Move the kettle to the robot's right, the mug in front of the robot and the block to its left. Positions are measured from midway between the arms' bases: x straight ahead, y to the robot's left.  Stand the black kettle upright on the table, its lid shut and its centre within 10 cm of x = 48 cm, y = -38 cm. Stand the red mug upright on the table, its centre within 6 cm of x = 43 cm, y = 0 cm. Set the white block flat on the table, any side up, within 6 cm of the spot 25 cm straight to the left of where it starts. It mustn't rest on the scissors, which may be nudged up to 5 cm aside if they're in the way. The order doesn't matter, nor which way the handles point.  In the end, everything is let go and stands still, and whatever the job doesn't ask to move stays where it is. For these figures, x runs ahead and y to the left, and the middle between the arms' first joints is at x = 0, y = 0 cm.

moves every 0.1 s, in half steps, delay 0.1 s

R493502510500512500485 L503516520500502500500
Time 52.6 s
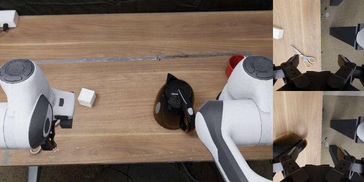C563 R561712325502600498505498400085e567625209 L438710320498600497501497400085e442624204

R487506517500524500485 L505532540500506500500
R474512536500548500488 L513566583500512500500
R460518554500566500500 L518598617500518498500
R454524565498578500500 L525622644498524498500
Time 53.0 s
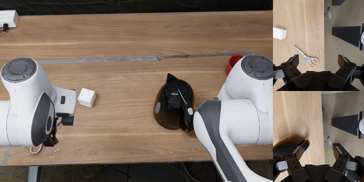C563 R559711327501600500491500400070e566624210 L439714326498600500499500400085e442622210

R451528573498584502500 L526634658494526500500
R453530577496588502500 L527638666494526500500
R453530577496590502500 L527638670494526500500
R453530579496590502500 L525638672496526498500
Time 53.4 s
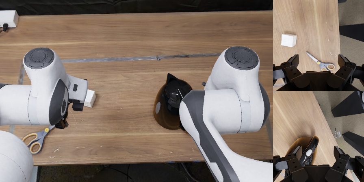C563 R551714337501600501447502415070e562620221 L443732348499600502488501401085e441617240

R451530579498590504500 L525638670496528498500
R453528571498580504500 L522624656496524498500
R460524563498572504500 L521612640498522498500
R469520550498554504500 L519586609498518498500
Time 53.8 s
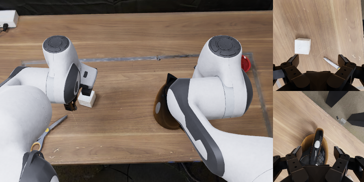C563 R545717346501600502420502440070e559618231 L445747367499600501478501402085e442621266

R475516538498542504500 L514564585500514500500
R484512525496526502500 L510540555500510500500
R491510517496516502500 L508522535500508500500
R495508512496510502500 L505512520500506500500
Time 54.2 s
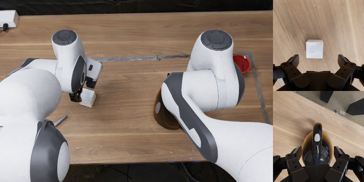C563 R542719350501600501410501456070e558617237 L447756378500600500474500404085e442627280

R497506508498506502500 L503508512
R498506506 L502508506
R496506504 L502508504
R496506504 L502510504
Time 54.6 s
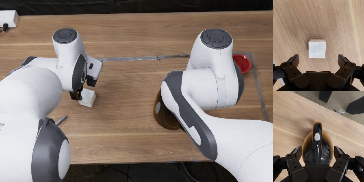C563 R542719351501600501409501458070e558617238 L447756379500600501473501404085e442628281

R496506504 L502510504
R496506504 L502510504
R496506504 L502510504
R496506504 L502510504
R498506506 L502508504
R500504504 L502508504
R500502504 L502504502
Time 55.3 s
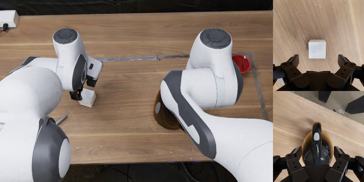C563 R542719351500600501409500459070e558617238 L447757379500600500472500404085e442628281

hold
hold
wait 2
R502528504 L500518502
R504554506500498500500 L500536502
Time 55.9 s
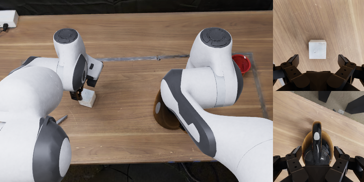C563 R542720351500600500409500459070e558617240 L447757380500600500471500404085e442629282

R505588508 L500574504
R508612505498496500500 L498608506
R508606499 L498614506
R510592497 L498606506
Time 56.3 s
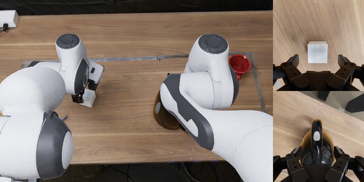C563 R541730353498600500409499459070e558617246 L447766380500600500471500404085e443632287

R510564495500496496500 L498580506
R510542495500496494500 L497556510
R510522495502496494500 L497532512
R512510495502496494500 L495518510
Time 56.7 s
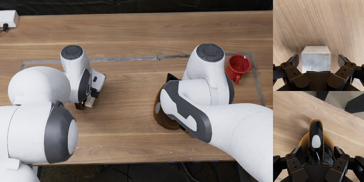C563 R541740354497600499409497459070e559617253 L447779379500600499471499404085e443638294

R513506493502496494500 L495508510
R513504493502496494500 L495504508
R513504493502496494500 L496500506
R513504493502496494500 L496500504
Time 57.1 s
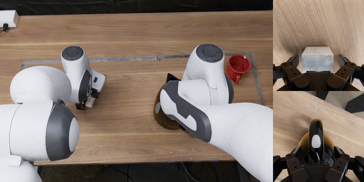C563 R541740354497600499409497459070e560617254 L447781380500600499471499404085e443639295

R513504491503496492500 L496500504
R511504491502498494500 L496502504
R509502493 L496502504
R506500494 L496502504
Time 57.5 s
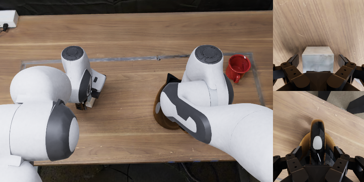C563 R542741354499600500409499458070e560617254 L447781380500600499471499404085e443639295

R506498494 L496502504
R506498494 L496502504
R506498494 L496500502
R506498494 L496500502
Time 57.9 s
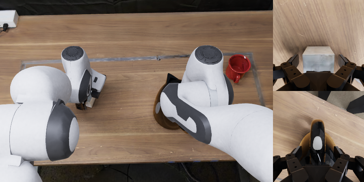C563 R542741354499600500409499458070e560617254 L447781380500600500471500404085e443639296

R506498494 L496500500
R504498494 L496500500
R504496494 L496500500
R502496496 L496500500
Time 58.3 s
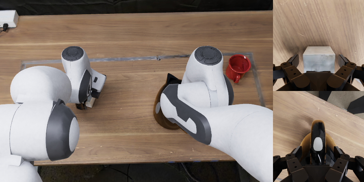C563 R542741353500600500409500458070e560617253 L447781380500600500471500404085e443639296

R502496498 L496500500
R502496498 L496500500
hold
hold
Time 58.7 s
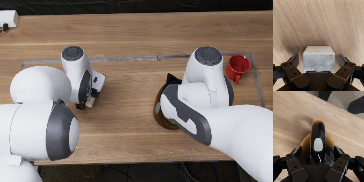C563 R542741353500600500409500458070e559617253 L447781380500600500471500404085e443639296

hold
hold
hold
hold
hold
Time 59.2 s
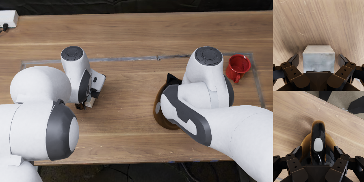C563 R542741353500600500409500458070e559617253 L447781380500600500471500404085e443639296

hold
hold
hold
R498500500498500500460 L500500498500498500460
R498500500498500500460 L500500498500498500460
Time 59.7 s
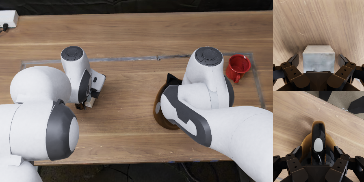C563 R542741353500600501409500458068e559617252 L447781380500600500471500404083e443639296

R498500500498500500460 L500500498500498500460
R498500500498500500460 L500498498500500500460
R498500500498500500460 L500498498500500500460
R498500500498500500461 L500498498500500500460
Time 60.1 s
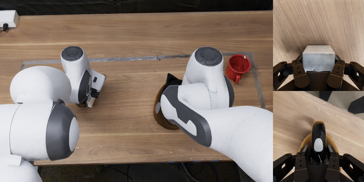C563 R543741353500600501409501458034e559617252 L447781380500600500471500404053e443639296

R498500500498500500470 L500482498500500500460
R498500500498500500470 L500466498500500500460
R498484500498500500470 L488444497500500500460
R500466500 L476424494
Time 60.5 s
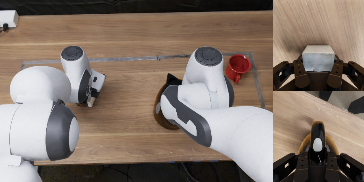C563 R543741353500600501409501458029e559617252 L447780381500600501471501404051e443639295

R512446499 L469426490
R522426501 L467436486
R530424508 L475458482
R529430512506498502490 L485476479496504500490
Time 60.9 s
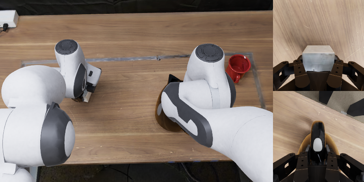C563 R545736351502600497409500459029e559617249 L443772383499600502474502403051e442635292

R521448513506496504490 L495486478496506498490
R511464511506494504490 L499490478494506498490
R503474510504494504490 L499488480496506498490
R499478510504496504490 L499486482496506498490
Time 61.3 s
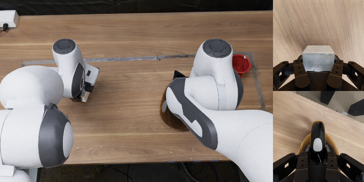C563 R547732351502600498409501460029e559616246 L442772382499600502474502403051e441635291

R499478510504496504490 L499486484496506498490
R499478512504496504490 L499486484496506498490
R499478512504496504490 L499486484496506498490
R499478512504496504490 L499486484496506498490
R499478512506496504490 L499486484496506498490
R499478512506496504490 L501486486496506498490
R497478512504496504490 L501488490
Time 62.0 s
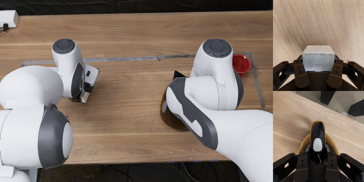C563 R548732351502600498409501459029e559616246 L441771381499600501472500404051e441634290

R497480512504496504490 L505492492
R497482510504496504490 L506496496
R497482510504498504490 L506500496
R497482510504498504490 L506500496
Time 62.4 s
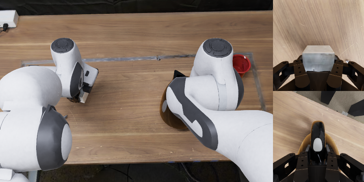C563 R548732352502600499409501459029e559616246 L441770380499600500471500404051e441633289

R497482510504498504490 L506500498
R497482510504498504490 L506500498
R497482510504498504490 L506500498
R497482510504498504490 L506500498
R497484508 L506500498
R498490504 L506500498
R498496500 L506500498
R500500498 L506500500
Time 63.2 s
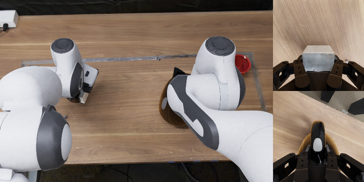C563 R547729353501600501409501458029e559616245 L441770380499600500471500404051e441633289

L504498500
hold
hold
R498504498
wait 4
R522502497 L474502498
R548502497 L446502498
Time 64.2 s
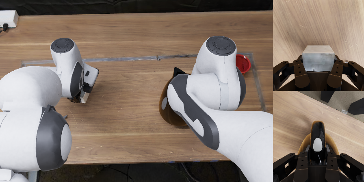C563 R547729353500600500409500458029e559616245 L442770380500600500471500404051e440633289

R599502494 L390502495
R643502493 L344502492
R671504489 L312500490
R683504484 L300500491
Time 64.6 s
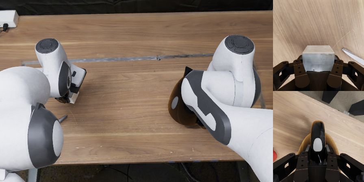C563 R561729353498600500409499458029e561616245 L427770379501600500471500404051e436633289

R682508482 L302504493
R675512484 L307506501
R637532487500496494490 L347532508
R603554495498496496490 L383558514
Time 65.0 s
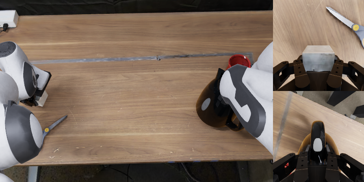C563 R588729351498600501409498459029e564616245 L396768375500600501472501404051e426634288

R560566504498496496490 L433576520
R529574510498496494490 L466584524
R511562511500496494490 L484570527
R505550508500496494490 L490556527
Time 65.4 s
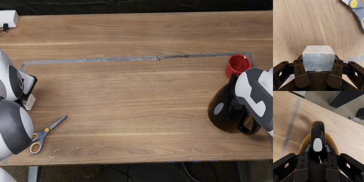C563 R598736350498600500409498459029e567616250 L386776374501600499472499404051e421638291

R504532506500496494490 L490536527
R504520504502496494490 L492522528504500504490
R504514504502496494490 L492516526506500504490
R502512504502498494490 L492514524504500504490
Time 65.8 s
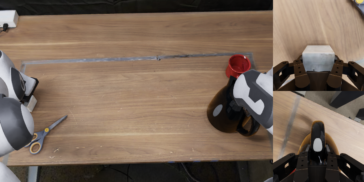C563 R599739350498600499409497459029e568617253 L385780374502600498471499404051e420641294

R502512502502498494490 L493514522
R502512502500498494490 L495514522
R502512502500498494490 L495514522
R502512502500498494490 L495514520
R502512502500498494490 L495516520
R502512502500498494490 L493516520
R500512502 L493516520
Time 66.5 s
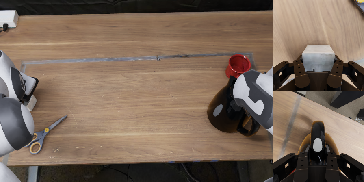C563 R599739350498600499409498458029e568617253 L385779375501600499471499404051e420641294

R498510502 L493516520
R496506502 L493516520
R496504502 L493516520
R496504500 L495514518
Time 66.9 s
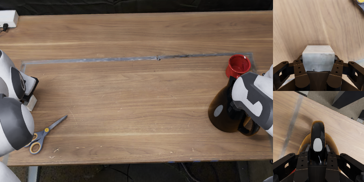C563 R599740351500600500410500457029e568617254 L385780375501600499471500404051e420641294

R498504500 L495512514
L493508508
L494504502
L494504500
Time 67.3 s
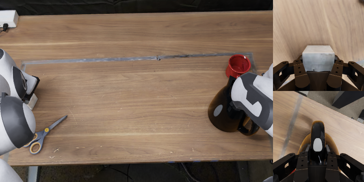C563 R599740351500600500409500458029e568617254 L385781378501600500471500404051e420643295

L494504498
L494504498
L494504498
L494504498
L494504498
L496504498
L498504498
hold
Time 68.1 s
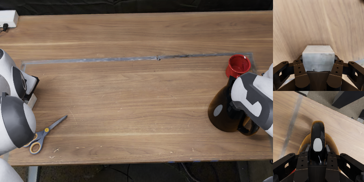C563 R599740351500600500409500458029e568617254 L384781378500600500471500404051e420643295

hold
hold
hold
hold
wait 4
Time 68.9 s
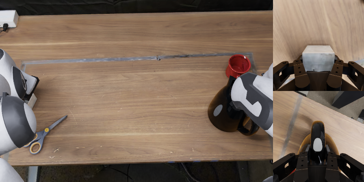C563 R599741351500600500409500458029e568617254 L384781378500600500471500404051e420643296

R500502500500498500533 L500502498500500500534
R500500500500498500533 L500502498500500500534
R500500500500498500533 L500500498500500500534
R500496500500500500526 L500494502502500500527
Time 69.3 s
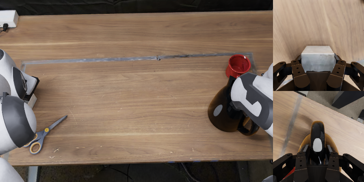C563 R599741351500600500409500458042e568617254 L384782377500600500472500404063e420643296

R502466500502500500517 L502458506502500500518
R502438500502500500508 L502428506502500500510
R503388514 L502370500
R505344522 L505320488
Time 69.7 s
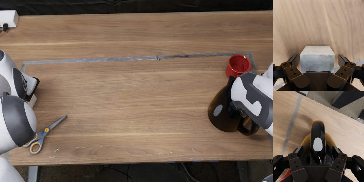C563 R599740351500600500409500458063e568617254 L384782377500600500472500404085e420643295

R509358573500484500500 L506306468
R514390615500468500500 L509310449
R518440652498454502500 L512354437
R523482674496448504500 L514394433
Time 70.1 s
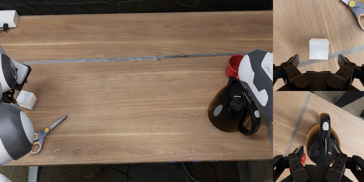C563 R600721362502600503413503452063e568617254 L383759377500600501473501404085e423634286

R530518686492446503500 L514436445
R534534691492444501500 L513462459
R534552687492444501500 L510474469498506502500
R532562683494444502500 L508478474498506502500
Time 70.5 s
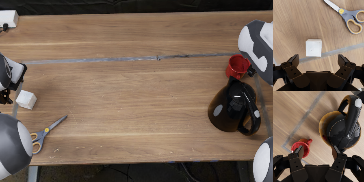C563 R603725389501600502430503429063e575624277 L384752373500600501474501403085e425628279

R529580670494442502500 L505476478498506502500
R530594660494442502500 L505472480498506502500
R527594634496450502500 L503472482498506502500
R524586616496458502500 L503472482498506502500
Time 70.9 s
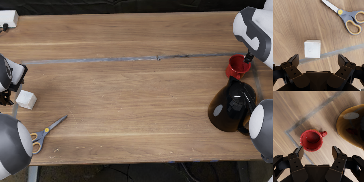C563 R605739409501600501448501415063e580637296 L384752372501600501474501403085e425628279

R520558588498472502500 L503472482498506502500
R517530569500482502500 L503472482498506502500
R515498545500488502500 L503472482498506502500
R512478529500492500500 L505472482
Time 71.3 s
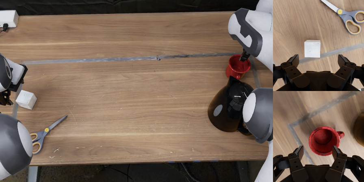C563 R607754420500600500458500409063e584650309 L384752372500600501473501404085e426628279

R509466517498492500500 L505478484
R507464511498492500500 L505486488
R505466508498494500500 L505496492
R508470507498494500500 L502500496
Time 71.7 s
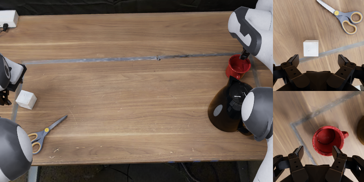C563 R607754422500600500459501409063e584653310 L385749370500600500472500404085e426627276

R508472507498494500500
R508472507
R508472507
R508472505
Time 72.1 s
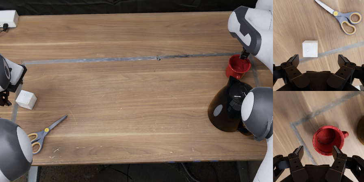C563 R607754422500600500459500409063e584653310 L385749370500600500472500404085e426626276

R508472505
R508474505
R506478502
R506482502
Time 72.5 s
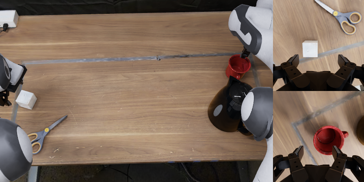C563 R608752423500600500460500408063e584653310 L385749370500600500472500404085e426626276

R506482502
R506482502
R506482502
R506482502
R506482502
R506484502
R504490502
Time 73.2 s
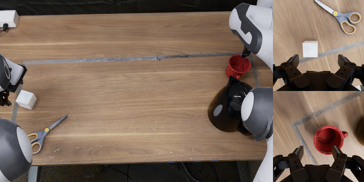C563 R608751423500600500461500408063e584653310 L385749370500600500471500404085e426626276

R502496500
hold
hold
hold
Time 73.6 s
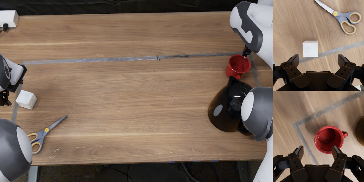C563 R608750423500600500462500408063e584654311 L385749370500600500471500404085e426626276

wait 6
R502516500
R502534502
R504570506
R503600510
R505606514
R503598514
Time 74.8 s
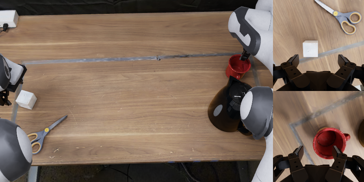C563 R609759422500600498462498408063e585657313 L385749370500600500471500404085e426626276

R503572514
R503548516
R503526516506500498500
R503514516506500498500
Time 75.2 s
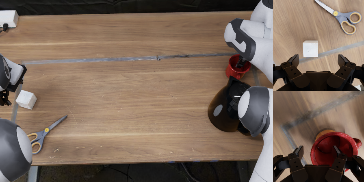C563 R609772422499600497461497408063e586663315 L385749370500600500471500404085e426626276

R501506516
R501502514
R501500514
R501500512
R501500512
R501502512
R501502512
R499502512
R499502512
R501502512
R501502512
R501502512
R499502512
R499502512504500498460
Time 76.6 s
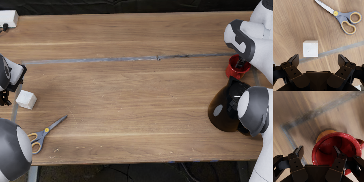C563 R609773423499600498461498408063e586663316 L385749370500600500471500404085e426627276

R499500510504500498460
R499500508502500498460
R499500508502500498460
R500500506502500498460
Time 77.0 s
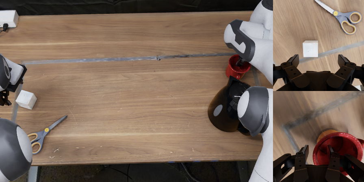C563 R609773423500600499461499408037e586664316 L385749370500600500471500404085e426627276

R500500506502500498467
R500500506502500498477
R500500506502500498486
R500500506502500500495
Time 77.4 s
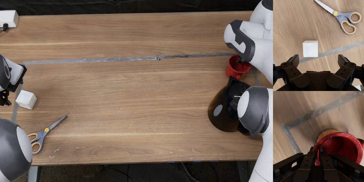C563 R609773423500600499461499408005e586664316 L385749370500600500471500404085e426627276

R500500506
R498484504
R498466504
R486446503
R472428498
R464430492
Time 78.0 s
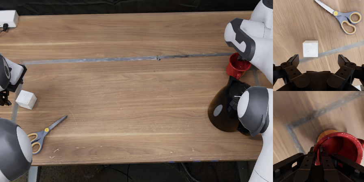C563 R609770425500600501462501408004e586663316 L385749370500600500471500404085e426627276

R461438485
R469458482
R479476477
R486486475496504502496
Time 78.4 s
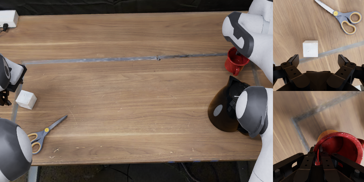C563 R605763427501600502464502407004e584660315 L385749370500600500471500404085e426627276

R490490473496506502496
R490488475496506502496
R490488475496506502496
R491486477496506502496
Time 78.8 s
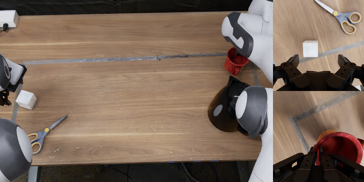C563 R605763427501600502464502407004e584660315 L385749370500600500471500404085e426627276

R491486477496506502496
R491486477496506502496
R491486477496506502496
R491486477496506502496
R491486479
R491488483
R493492487
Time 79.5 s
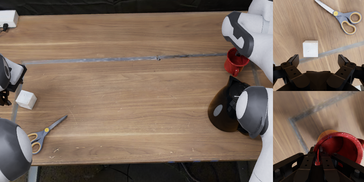C563 R605762425500600500462500407004e583659314 L385749370500600500471500404085e426627276

R494498494
R496502498
R498504502
R498506504
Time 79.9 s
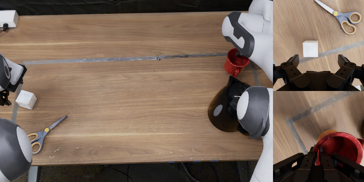C563 R604761423500600499461500408004e583657313 L385749370500600500471500404085e426627276

R498504506
R500504506
R500504506
R500504506
R500504506
R500504506
R474504504
R450504503
R396502493
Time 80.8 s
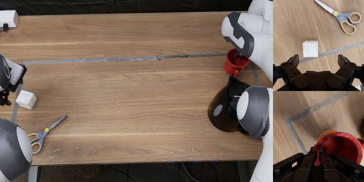C563 R603761423500600499461499408004e582656313 L385749370500600500471500404085e426627276

R353500484
R326500468
R319498452
R328498431
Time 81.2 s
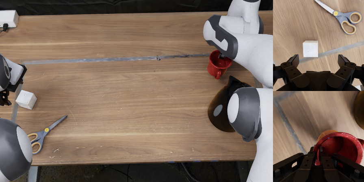C563 R582762421500600498461498408004e575652312 L385749370500600500471500404085e426627276

R341496415
R354496398
R363494387
R370494377
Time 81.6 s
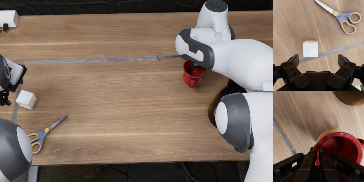C563 R556762409499600498461498408004e566644306 L385749370500600500471500404085e426627276

R372494371
R372492369
R372492371506498498496
R372492373506498498496
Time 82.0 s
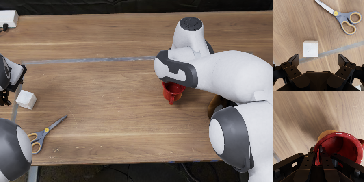C563 R535762390499600497461497408004e560635296 L385749370500600500471500404085e426627276

R372492375506498498496
R374496377506498498496
R374500379508498499496
R400520407508498501496
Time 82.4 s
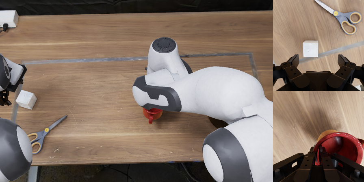C563 R515762370500600497461497408004e554629287 L385749370500600500471500404085e426627276

R424540433508498501496
R460552469506498500496
R480558495506498500496
R489550511
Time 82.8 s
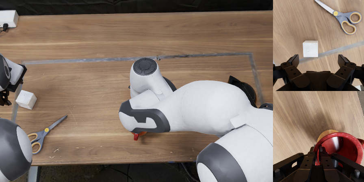C563 R503766357500600498461498408004e550628283 L385749370500600500471500404085e426627276

R491542519
R491530521
R488520523506496500496
R488514523506496500496
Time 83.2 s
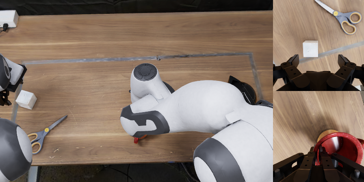C563 R504771356500600498460498408004e549629286 L385749370500600500471500404085e426627276

R486510523506496500496
R487510521
R487510521
R487510521
R487510521
R487510521
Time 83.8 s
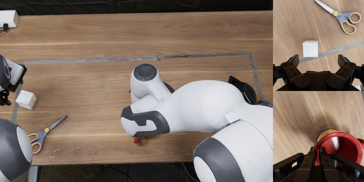C563 R504771357500600499461499408004e549629286 L385749370500600500471500404085e426627276

R489510519
R491510515
R493506514
R495504512
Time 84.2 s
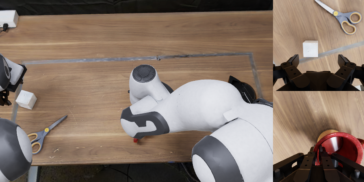C563 R503772358500600500462500408004e549630287 L385749370500600500471500404085e426627276

R495500510
R495500510
R495500508
R497500508
R497500508
R497500508
R497500508
R497500508
R498500506
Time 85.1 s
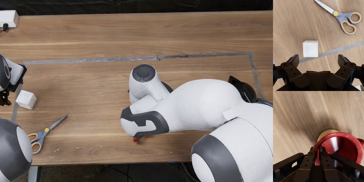C563 R503773358500600500462500408004e549630287 L385749370500600500471500404085e426627276

R498502504
hold
hold
hold
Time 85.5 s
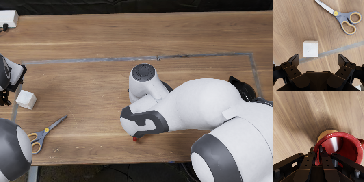C563 R502773359500600501462500408004e549631288 L385749370500600500471500404085e426627276

hold
R500500500498500500540
R500498500498500500540
R500498500498500500540
R500496498498500500540
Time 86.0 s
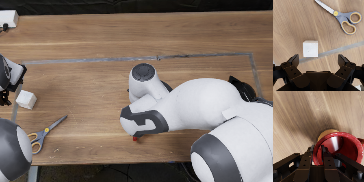C563 R502773359500600501462501408019e549631288 L385749370500600500471500404085e426627276

R502472496498500500539
R502446496498500498530
R503392486498500498522
R504342476498500500513
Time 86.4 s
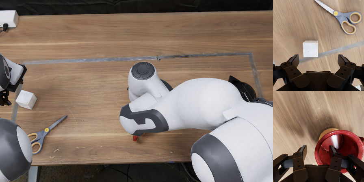C563 R502770361500600501462501408054e549630286 L385749370500600500471500404085e426627276

R503328456498500500505
R506332438
R512374433
R517414431496496502500
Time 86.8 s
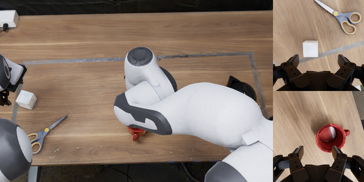C563 R500748359501600502460503408063e552623274 L385749370500600500471500404085e426627276

R518458443494496502500
R517484453494496502500
R512498463494496504500
R510502469494496504500
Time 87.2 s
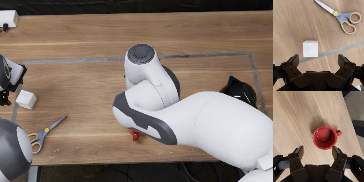C563 R501740355501600503460503408063e555620265 L385749370500600500471500404085e426627276

R508500470494496504500
R508498474494496504500
R508496474496496504500
R508496474496496502500
R508496474496496502500
R508496474496496502500
R508496474496496502500
R508496474496496502500
R508496474496496502500
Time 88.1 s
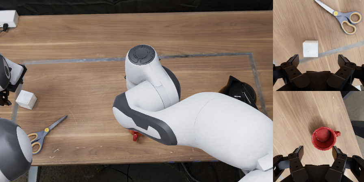C563 R502741354501600502461502408063e555619264 L385749370500600500471500404085e426627276

R508496476
R507494482
R507494490
R506496498
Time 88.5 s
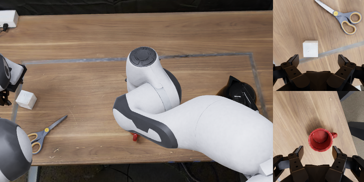C563 R502740352501600501462501407063e555619263 L385749370500600500471500404085e426627276

R504500502
R502502502
hold
hold
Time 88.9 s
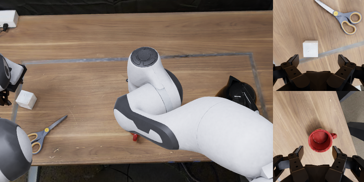C563 R503740351500600501462501407063e555619262 L385749370500600500471500404085e426627276

hold
hold
hold
hold
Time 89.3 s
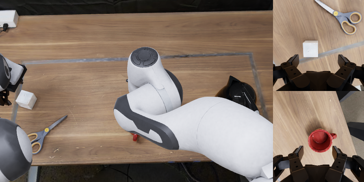C563 R503740351500600500462501407063e555619262 L385749370500600500471500404085e426627276

hold
hold
hold
hold
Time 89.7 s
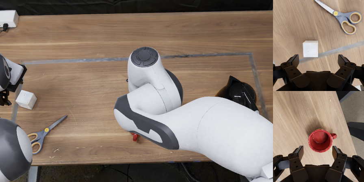C563 R503740351500600500462501408063e555619262 L385749370500600500471500404085e426627276

hold
hold
hold
hold
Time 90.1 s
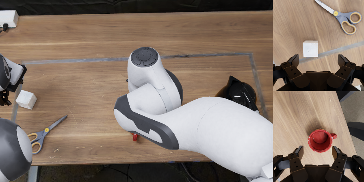C563 R503740351500600500462501407063e555619262 L385749370500600500471500404085e426627276

done
